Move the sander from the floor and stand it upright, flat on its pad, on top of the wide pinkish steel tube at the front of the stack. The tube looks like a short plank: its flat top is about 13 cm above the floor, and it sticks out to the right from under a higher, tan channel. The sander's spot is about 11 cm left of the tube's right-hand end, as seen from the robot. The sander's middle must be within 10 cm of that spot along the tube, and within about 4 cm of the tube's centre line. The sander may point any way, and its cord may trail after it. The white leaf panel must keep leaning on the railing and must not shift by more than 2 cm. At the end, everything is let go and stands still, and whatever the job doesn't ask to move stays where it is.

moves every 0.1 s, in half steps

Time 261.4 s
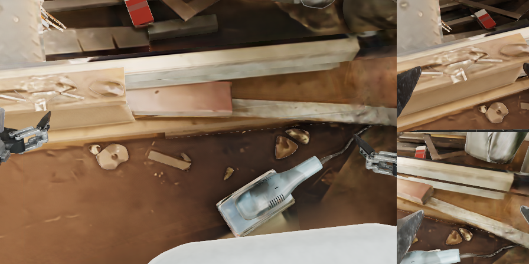C574 R583704313467556576592503538102e603657166 L418708324513561578599499484101e401661174

R494510497500492498500
R489518495498482496500
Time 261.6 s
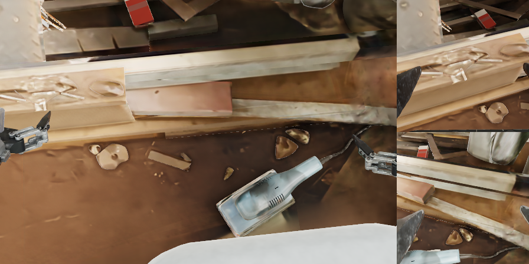C574 R581705313464556574591502542102e605656167 L418708324513561578599499484101e401661174

R485530490497474494500
R481534488497470492500e567470530
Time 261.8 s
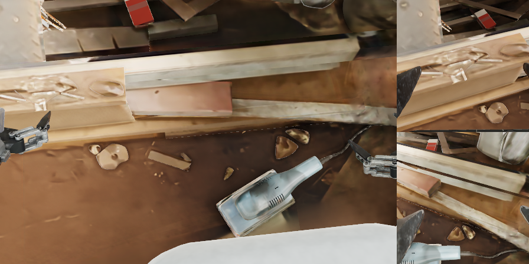C574 R579708312458558570586500551102e610654169 L418708324513561578599499484101e401661174

R479540486497468492500e570468536
R478544483495466491500
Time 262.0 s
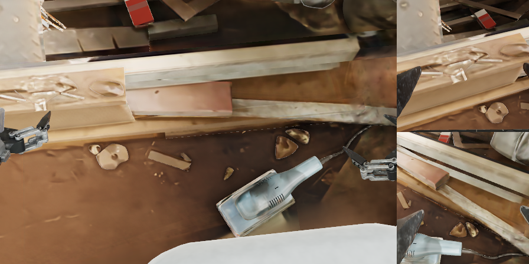C574 R577711311452560564579497562102e617651173 L418708324513561578599499484101e401661174

R480544484495466491500
R479540488497464492500
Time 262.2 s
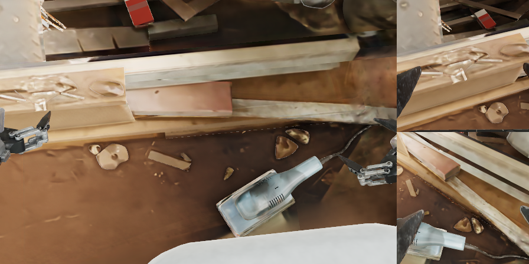C574 R574716309446562556570496571102e624650178 L418708324513561578599499484101e401661174

R481538490497464490500
R481538490497466490500
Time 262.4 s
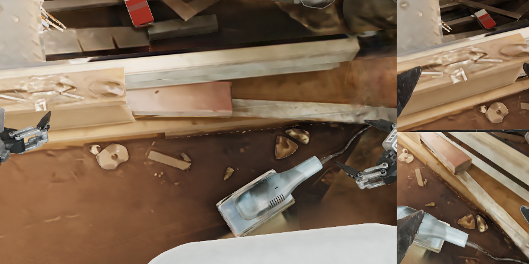C574 R572719308441565548560494580102e629648184 L418708324513561578599499484101e401661174

R477538489499466492500
R477540489499464492500
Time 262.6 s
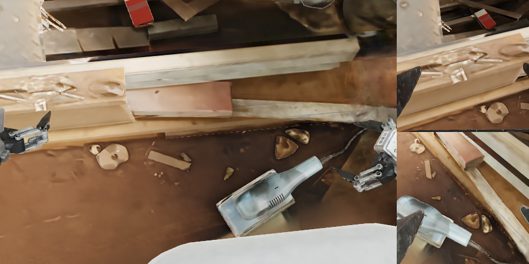C574 R569723306438567540549493587102e634647191 L418708324513561578599499484101e401661174

R479540490497464492500
R479538490497466492500
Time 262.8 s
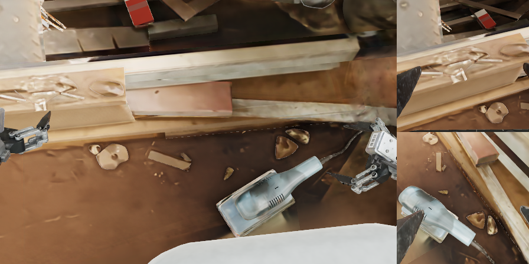C574 R567727305435569531537492593102e639646199 L418708324513561578599499484101e401661174

R479538490497466490500
R479538490497464490500
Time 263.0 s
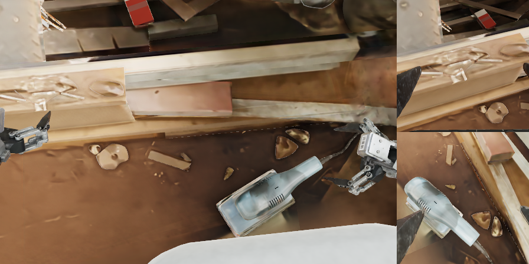C574 R564731304434572522524492597102e642645207 L418708324513561578599499484101e401661174

R479536490497464492500
R479538490497464492500
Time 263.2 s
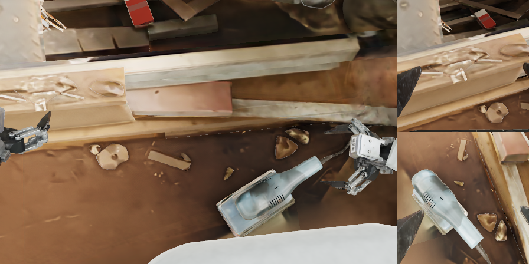C574 R562735302434574513511493599102e645644216 L418708324513561578599499484101e401661174

R479538490499464492500
R479536492499466492500
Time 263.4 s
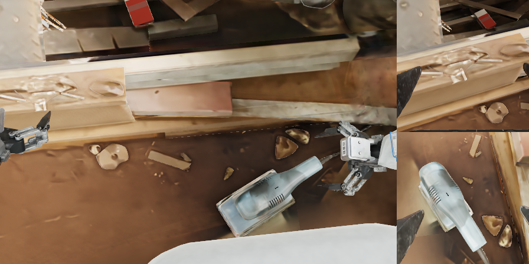C574 R560739300435576503497493600102e645646223 L418708324513561578599499484101e401661174

R479536492497466492500
R476534495499464492500
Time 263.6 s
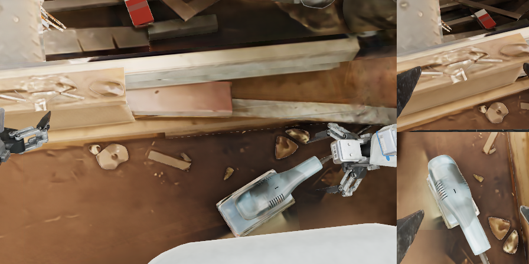C574 R558743299438578494484495599102e644651228 L418708324513561578599499484101e401661174

R474534499501466492500
R474530499499468492500
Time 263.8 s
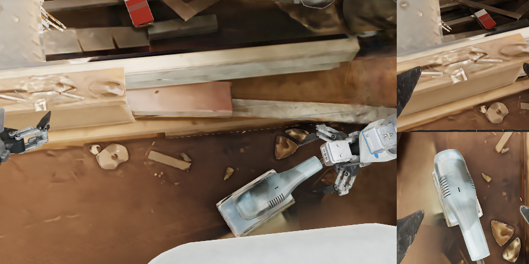C574 R556747297442580486472496596102e641657233 L418708324513561578599499484101e401661174

R482518500498480496500
R486514502500484498500
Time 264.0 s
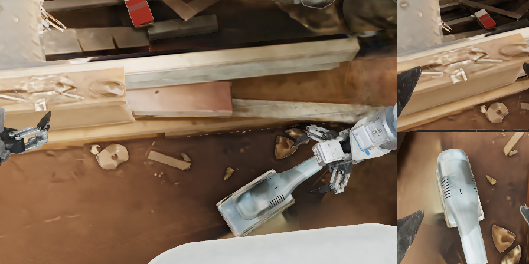C574 R554748297445581482465497594102e639661236 L418708324513561578599499484101e401661174

R490518497500482496500e490512535
R486516496498484496500e492508537
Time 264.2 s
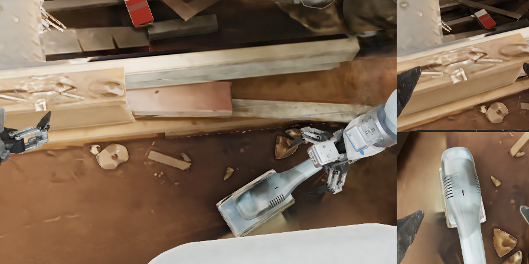C574 R553750297447582478459498591102e638662239 L418708324513561578599499484101e401661174

R494514499498486496500
R492512499500488498500
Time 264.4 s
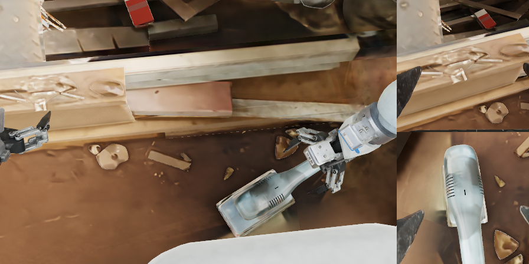C574 R552752296449582475455499589102e637664242 L418708324513561578599499484101e401661174

R494510499500490498500
R494510497500490498500e499494530
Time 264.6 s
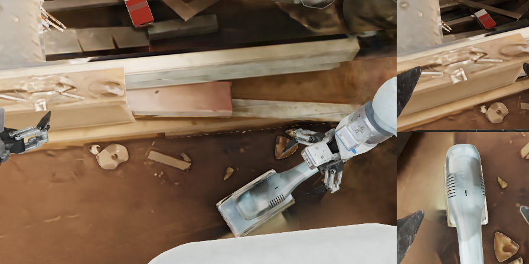C574 R551753296450583473451499587102e636664244 L418708324513561578599499484101e401661174

R494510499500490498500e500490534
R496510500498490496500
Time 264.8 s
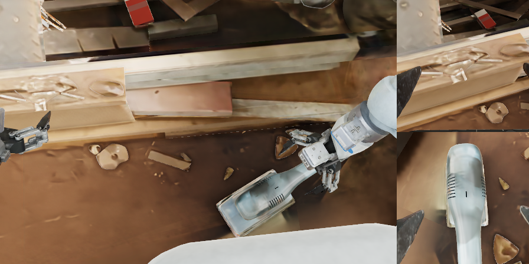C574 R551754295452583471448500586102e636664246 L418708324513561578599499484101e401661174

R498506502500494498500
hold
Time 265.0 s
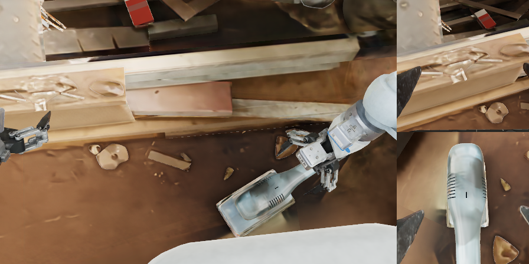C574 R550754295453583471447500585102e635664247 L418708324513561578599499484101e401661174

hold
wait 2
R489526491
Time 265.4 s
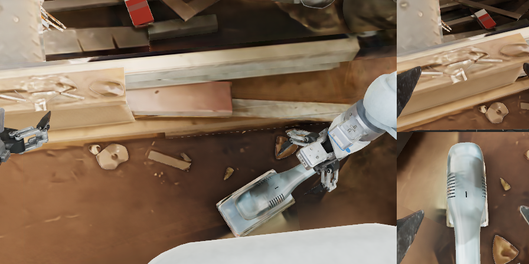C574 R550755296453584471447499585102e635665247 L418708324513561578599499484101e401661174

R478552479500502500500
R475548469
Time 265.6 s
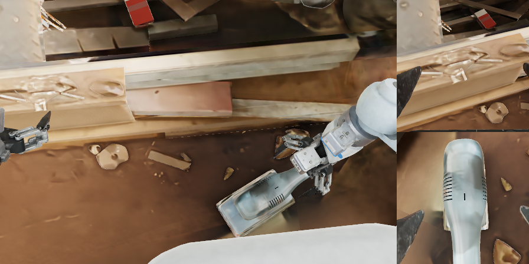C574 R548760294453584472447499585102e634667247 L418708324513561578599499484101e401661174

R479544473
R476544481e487514505
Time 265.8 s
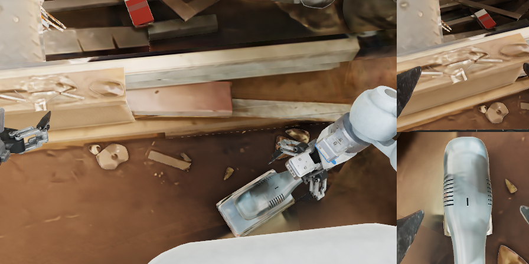C574 R545765292453584472448499585102e632669246 L418708324513561578599499484101e401661174

R474544479e487514507
R481536486498502498500
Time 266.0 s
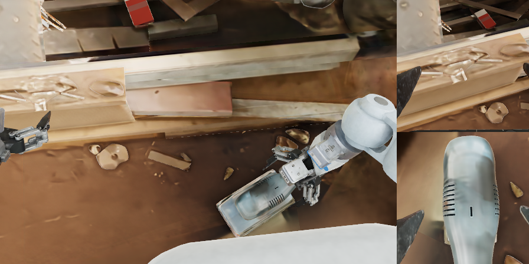C574 R543769290453584471448500585102e631670247 L418708324513561578599499484101e401661174

R485526492
R487520492
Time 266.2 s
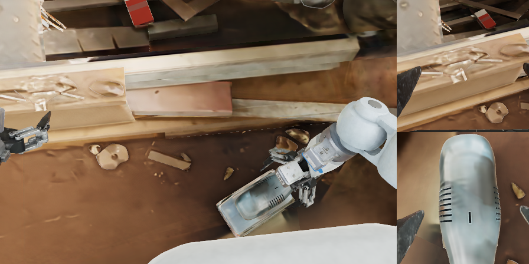C574 R542771290453584472448500586102e630672247 L418708324513561578599499484101e401661174

R489518491
R491516491
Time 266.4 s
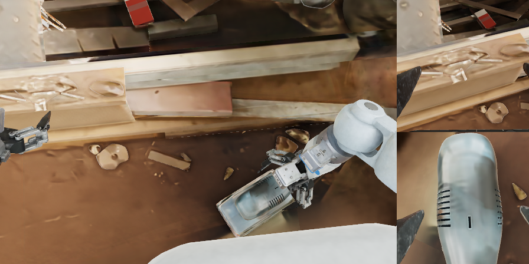C574 R541773289453584472448500586102e629673247 L418708324513561578599499484101e401661174

R493514491
R493512491
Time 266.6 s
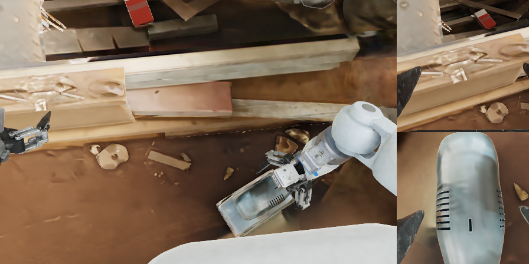C574 R541774289453584472448500586102e628673247 L418708324513561578599499484101e401661174

R491512491
R491512493
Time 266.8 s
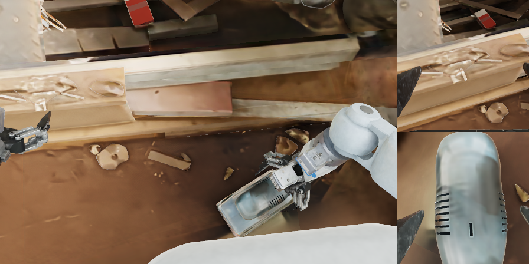C574 R540775288453584472448500586102e628674247 L418708324513561578599499484101e401661174

R493508493
R496504496500500502460
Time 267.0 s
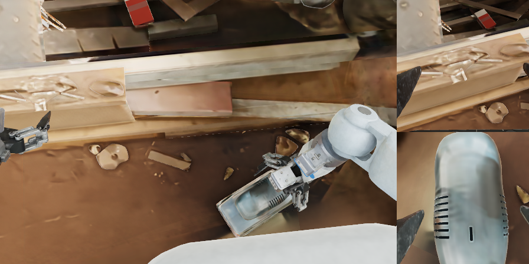C574 R539776288453584472448500586098e628674247 L418708324513561578599499484101e401661174

R498502496500500502460
R500502496500500500460
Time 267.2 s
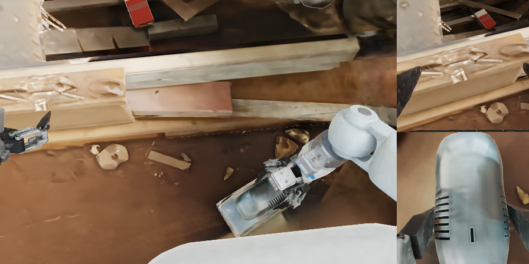C574 R539776288453583472448500586072e628674247 L418708324513561578599499484101e401661174

R500500498500500500460
R498500502500500500460
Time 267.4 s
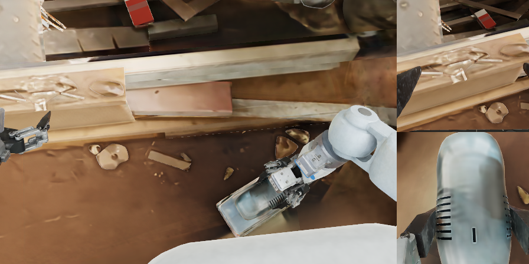C574 R539776287453583471448500586069e628674247 L418708324513561578599499484101e401661174

R498500502500500500460
R498500500500500500460
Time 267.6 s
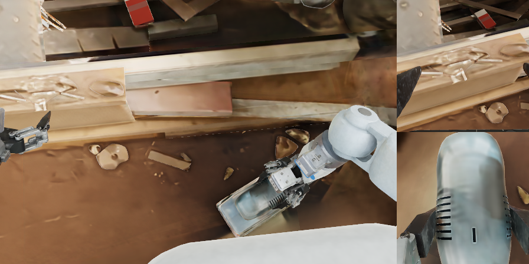C574 R539776287453583471448500586070e628674247 L418708324513561578599499484101e401661174

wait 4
R495474506
R491450509
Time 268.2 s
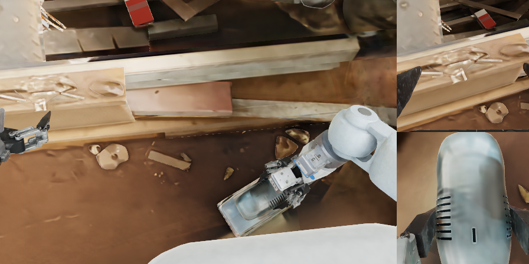C574 R540776287454584471449501586070e628674247 L418708324513561578599499484101e401661174

R475416523500504502490
R455396541501508506490
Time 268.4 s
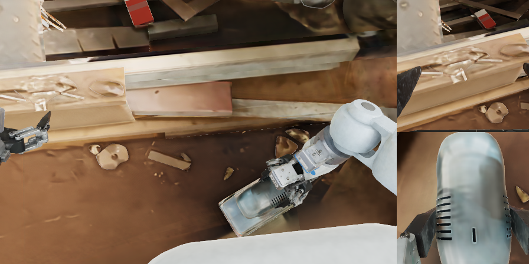C574 R539768289454584471451504587070e629672248 L418708324513561578599499484101e401661174

R439388556501512506490
R437392559498516504490
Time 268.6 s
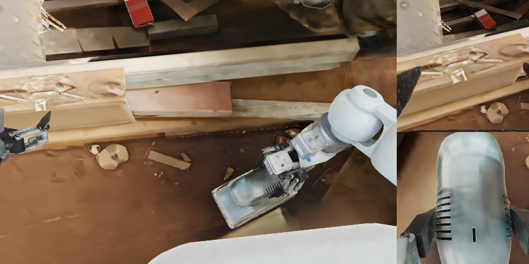C574 R534758294453584473457505590070e629672250 L418708324513561578599499484101e401661174

R428400566498518504490
R422406572497518506490e477502562
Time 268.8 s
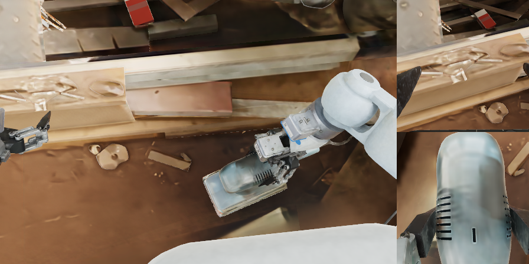C574 R528750300451583475464507593070e626673254 L418708324513561578599499484101e401661174

R430424567497516506490e477496564
R443442560500512502490
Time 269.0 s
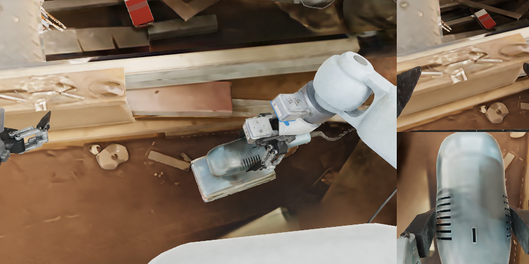C574 R522744306449583477470508595070e624673260 L418708324513561578599499484101e401661174

R450454553498510502490
R462462534500506504490
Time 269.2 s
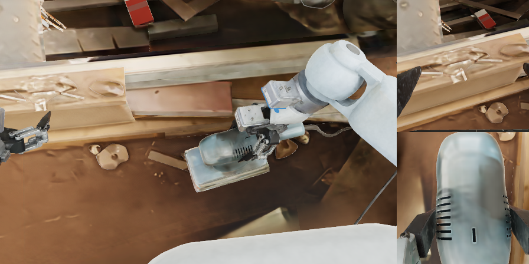C574 R518742311449583478473509596070e621674264 L418708324513561578599499484101e401661174

R461466540500506504490e485490543
R454466549498510504490e480488554
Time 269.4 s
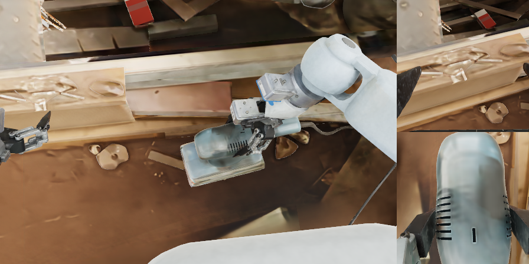C574 R515740314448583478477511597070e620674267 L418708324513561578599499484101e401661174

R445460564500512504490
R461466544500506502490
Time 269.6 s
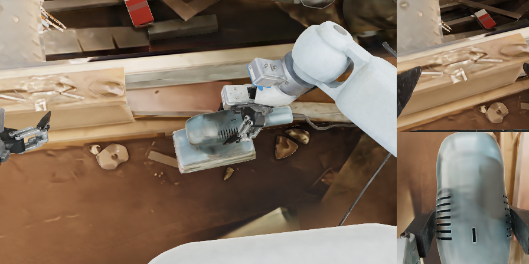C574 R511738320447583481481511598070e616674272 L418708324513561578599499484101e401661174

R463474540498506504490
R458480552496510504490e469492545
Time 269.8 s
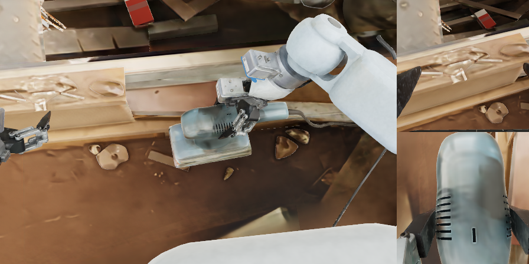C574 R508738323447582481484513598070e614674275 L418708324513561578599499484101e401661174

R448476567498512504490e464490554
R464474548502506502490
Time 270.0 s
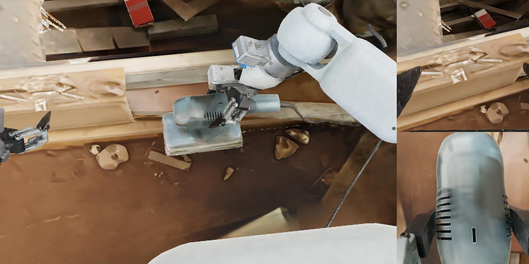C574 R505738329446582482488513598070e610673280 L418708324513561578599499484101e401661174

R469484545502504502490
R467492547
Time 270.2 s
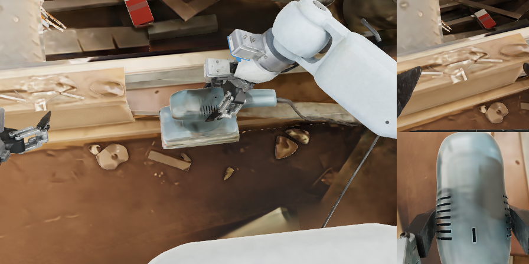C574 R502739333446583483490514599070e607673282 L418708324513561578599499484101e401661174

R464490550500502504490
R471484545e476482538
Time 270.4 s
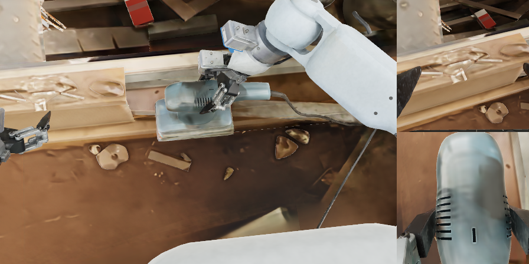C574 R500739336446583483491514599070e604674284 L418708324513561578599499484101e401661174

R481484526e493478527
R485486525
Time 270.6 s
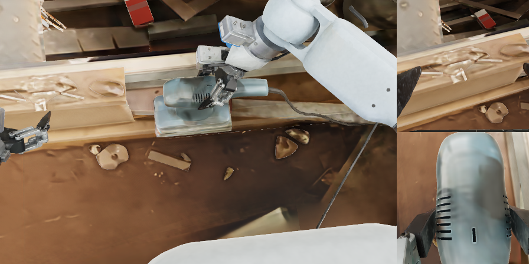C574 R499740339446583483491514599070e603672288 L418708324513561578599499484101e401661174

R483486524
R481486524
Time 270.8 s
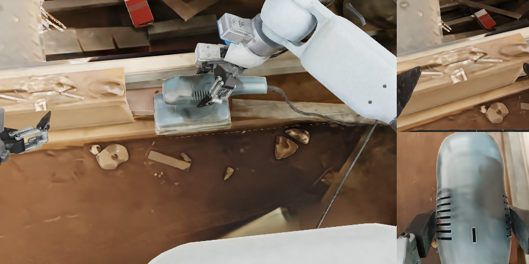C574 R499741341446583483492514599070e602671289 L418708324513561578599499484101e401661174

R482484520
R482482516
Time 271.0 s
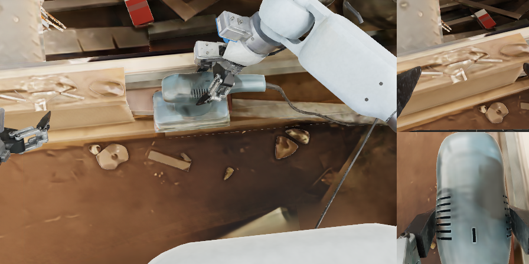C574 R499742342446583483492514599070e601671289 L418708324513561578599499484101e401661174

R484480516e496482520
R484482518e498480520
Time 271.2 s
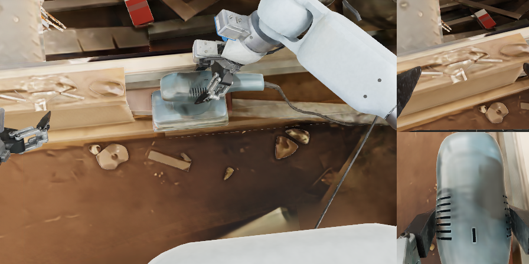C574 R498742343446582483491515599070e600670291 L418708324513561578599499484101e401661174

R486482519
R486482517
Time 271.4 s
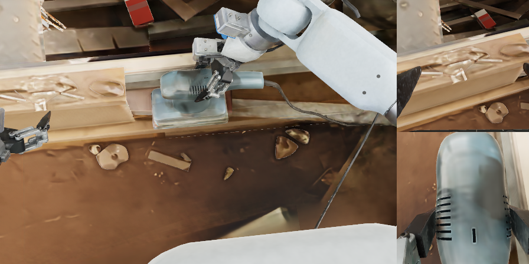C574 R498743345446583483491515599070e600669292 L418708324513561578599499484101e401661174

R487480511
R487480507
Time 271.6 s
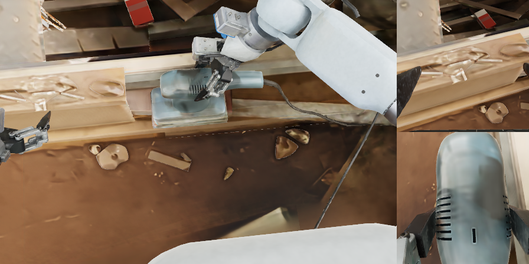C574 R498743345446583483491515599070e599669292 L418708324513561578599499484101e401661174

R487478507
R487478505
R487478505
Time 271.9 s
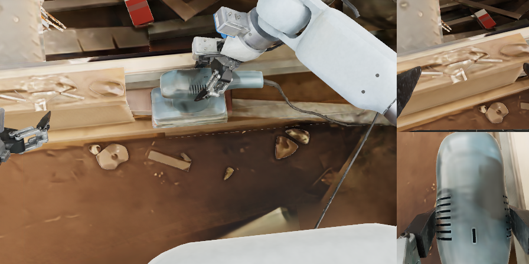C574 R498743345446583483491514599070e599669292 L418708324513561578599499484101e401661174

R487478505
R487480505
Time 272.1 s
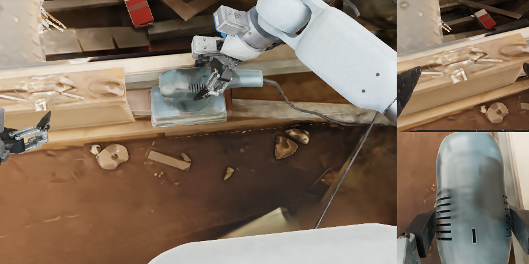C574 R497742345446582483491514599070e599669292 L418708324513561578599499484101e401661174

R490484503
R494490501
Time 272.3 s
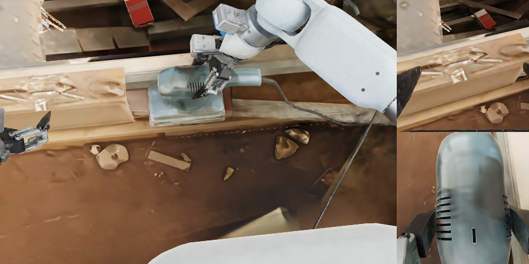C574 R496741346445582483490514599070e599669293 L418708324513561578599499484101e401661174

R498496502
hold
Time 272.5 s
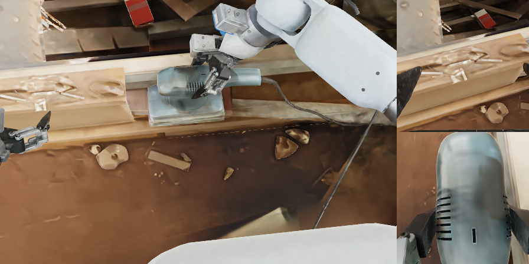C574 R496740345445582483490514599070e599669293 L418708324513561578599499484101e401661174

hold
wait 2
R500506502
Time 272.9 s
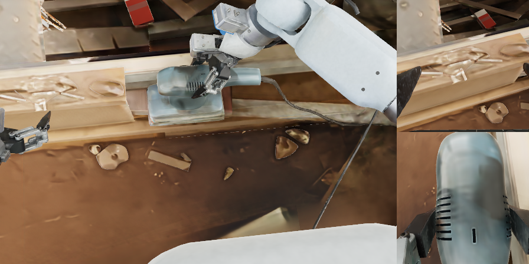C574 R496740346445582483490514599070e599669293 L418708324513561578599499484101e401661174

R500510502
R502512502
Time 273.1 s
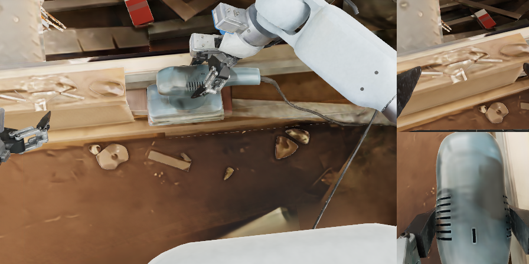C574 R496741346445582483490514599070e599669293 L418708324513561578599499484101e401661174

R502514502
R502518502
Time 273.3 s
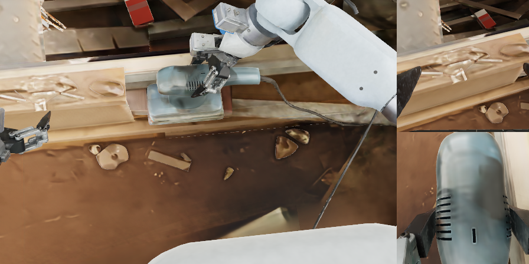C574 R496742347444581483490513599070e598669293 L418708324513561578599499484101e401661174

R502518500
R502520498
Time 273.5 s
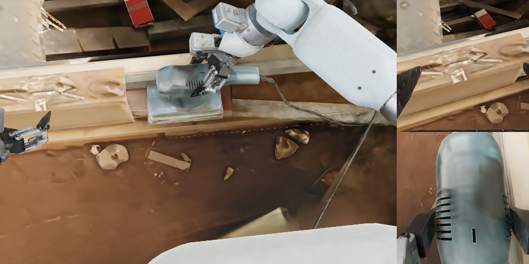C574 R495742347444581484490513599070e598669293 L418708324513561578599499484101e401661174

R502522496e502496502
R503520494e504494502
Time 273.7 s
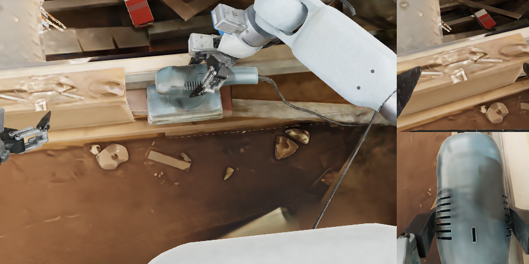C574 R495743347444581484490513599070e597669293 L418708324513561578599499484101e401661174

R509520495
R511526495
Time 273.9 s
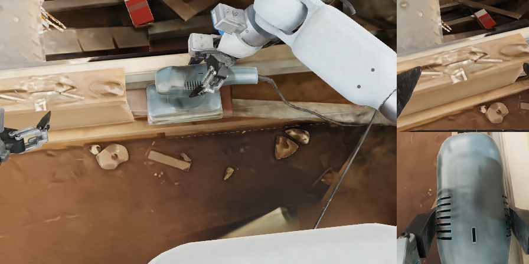C574 R495743347443581483490513599070e597669294 L418708324513561578599499484101e401661174

R511526495
R511526493
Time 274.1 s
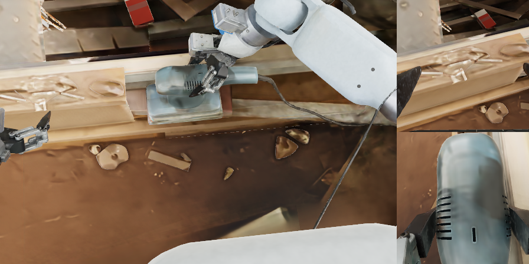C574 R494743348443580483490513599070e597669294 L418708324513561578599499484101e401661174

R511526493
R511526493
R511526493
R511526493
R500500500500500500490
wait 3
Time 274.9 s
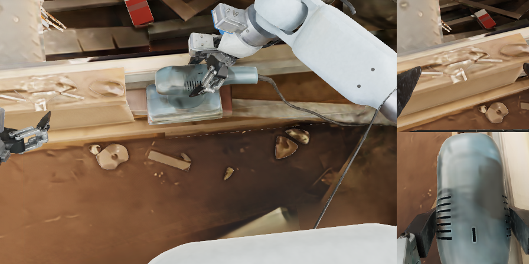C574 R494743348443580483490513599070e597669294 L418708324513561578599499484101e401661174

R500502500500500500525
R500502500500500500525
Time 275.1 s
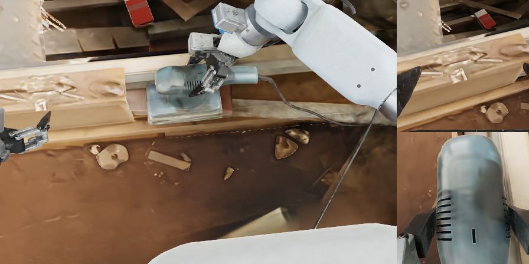C574 R494742348442580483489513599078e597669294 L418708324513561578599499484101e401661174

R502504498500500498522
R511512495498500496509
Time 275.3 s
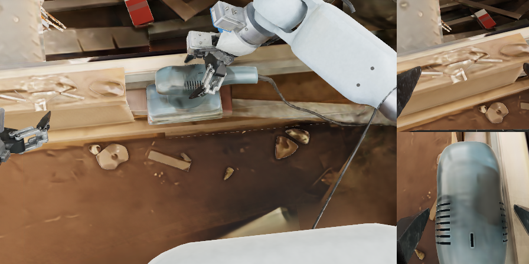C574 R493742348442580484489513599092e597669294 L418708324513561578599499484101e401661174

R509512495
R506508499
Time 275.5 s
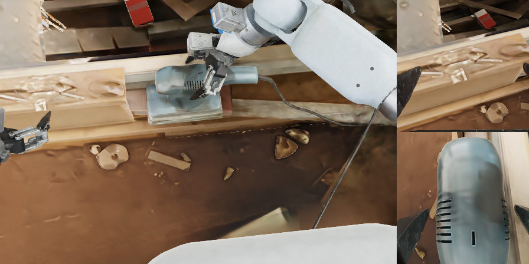C574 R494743348443580483489513599093e597669294 L418708324513561578599499484101e401661174

R504506498
R504504498
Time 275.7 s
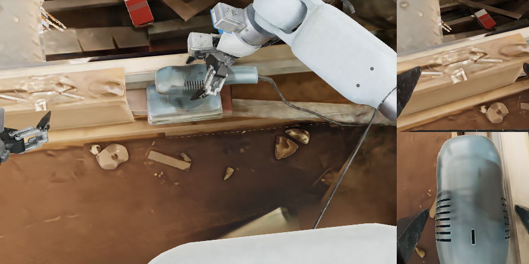C574 R494743348443581483489513599093e597668294 L418708324513561578599499484101e401661174

R512482501
R522464504
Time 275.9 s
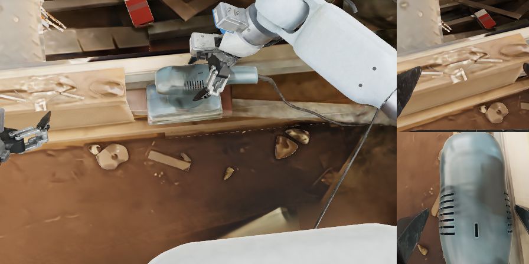C574 R496742347444581483490514598093e599668294 L418708324513561578599499484101e401661174

R531436513
R534420516
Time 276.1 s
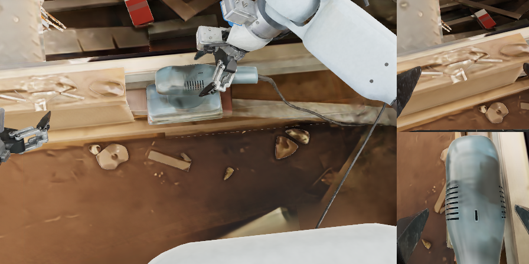C574 R499737348444581482490515598093e601666294 L418708324513561578599499484101e401661174

R536414520
R536414518
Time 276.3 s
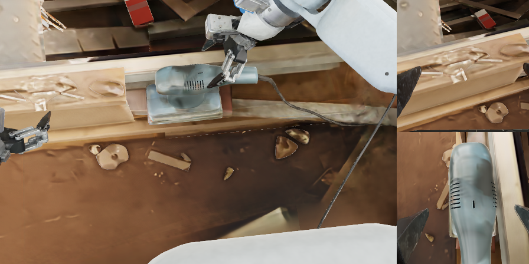C574 R504727350444581482490514598093e606661295 L418708324513561578599499484101e401661174

R532424516e537450508
R527434513e533450510
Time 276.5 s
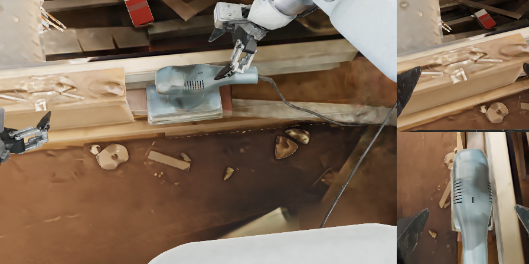C574 R507720351443580483490514598093e609657296 L418708324513561578599499484101e401661174

R517466508
R504488502
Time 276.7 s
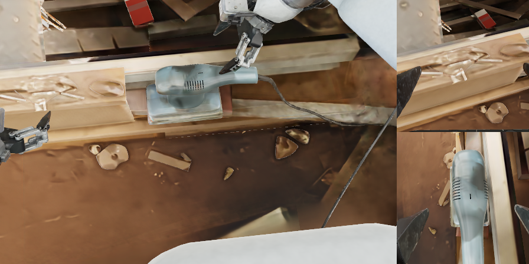C574 R509717352443581483490513599093e610654296 L418708324513561578599499484101e401661174

R496500498
hold
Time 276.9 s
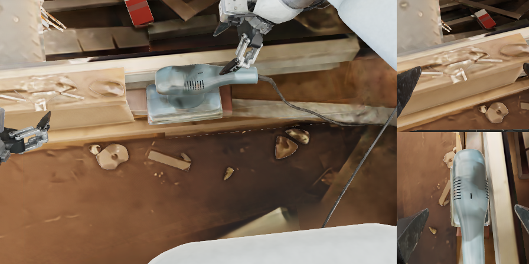C574 R509717352444581483490513599093e610654296 L418708324513561578599499484101e401661174

hold
hold
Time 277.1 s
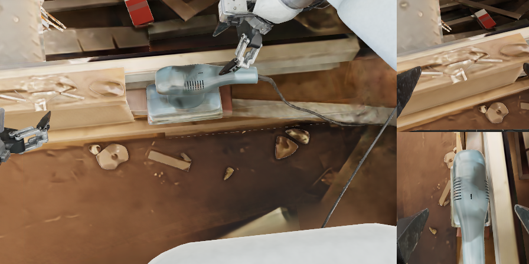C574 R509717352444581483490513599093e610654296 L418708324513561578599499484101e401661174

hold
hold
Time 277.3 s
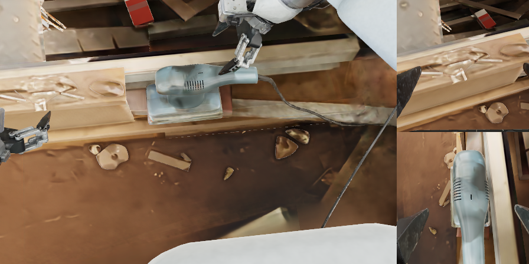C574 R509717352443581483490513599093e610654296 L418708324513561578599499484101e401661174

hold
hold
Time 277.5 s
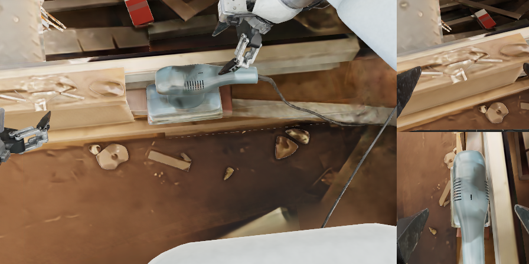C574 R508717352443581483490513599093e610654296 L418708324513561578599499484101e401661174

hold
hold
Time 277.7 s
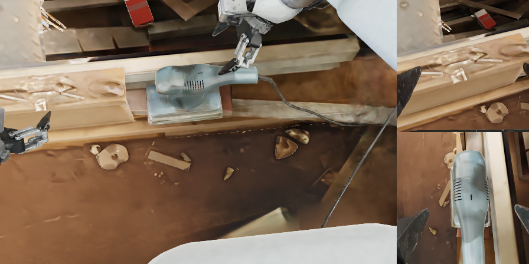C574 R508717352443581483490513599093e610654296 L418708324513561578599499484101e401661174

hold
hold
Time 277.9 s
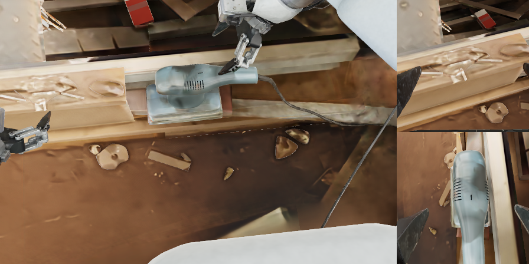C574 R508717352443581483490513599093e610654296 L418708324513561578599499484101e401661174

hold
hold
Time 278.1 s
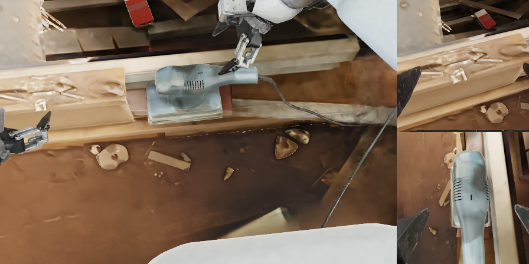C574 R508717352443581483490513599093e610654296 L418708324513561578599499484101e401661174

done
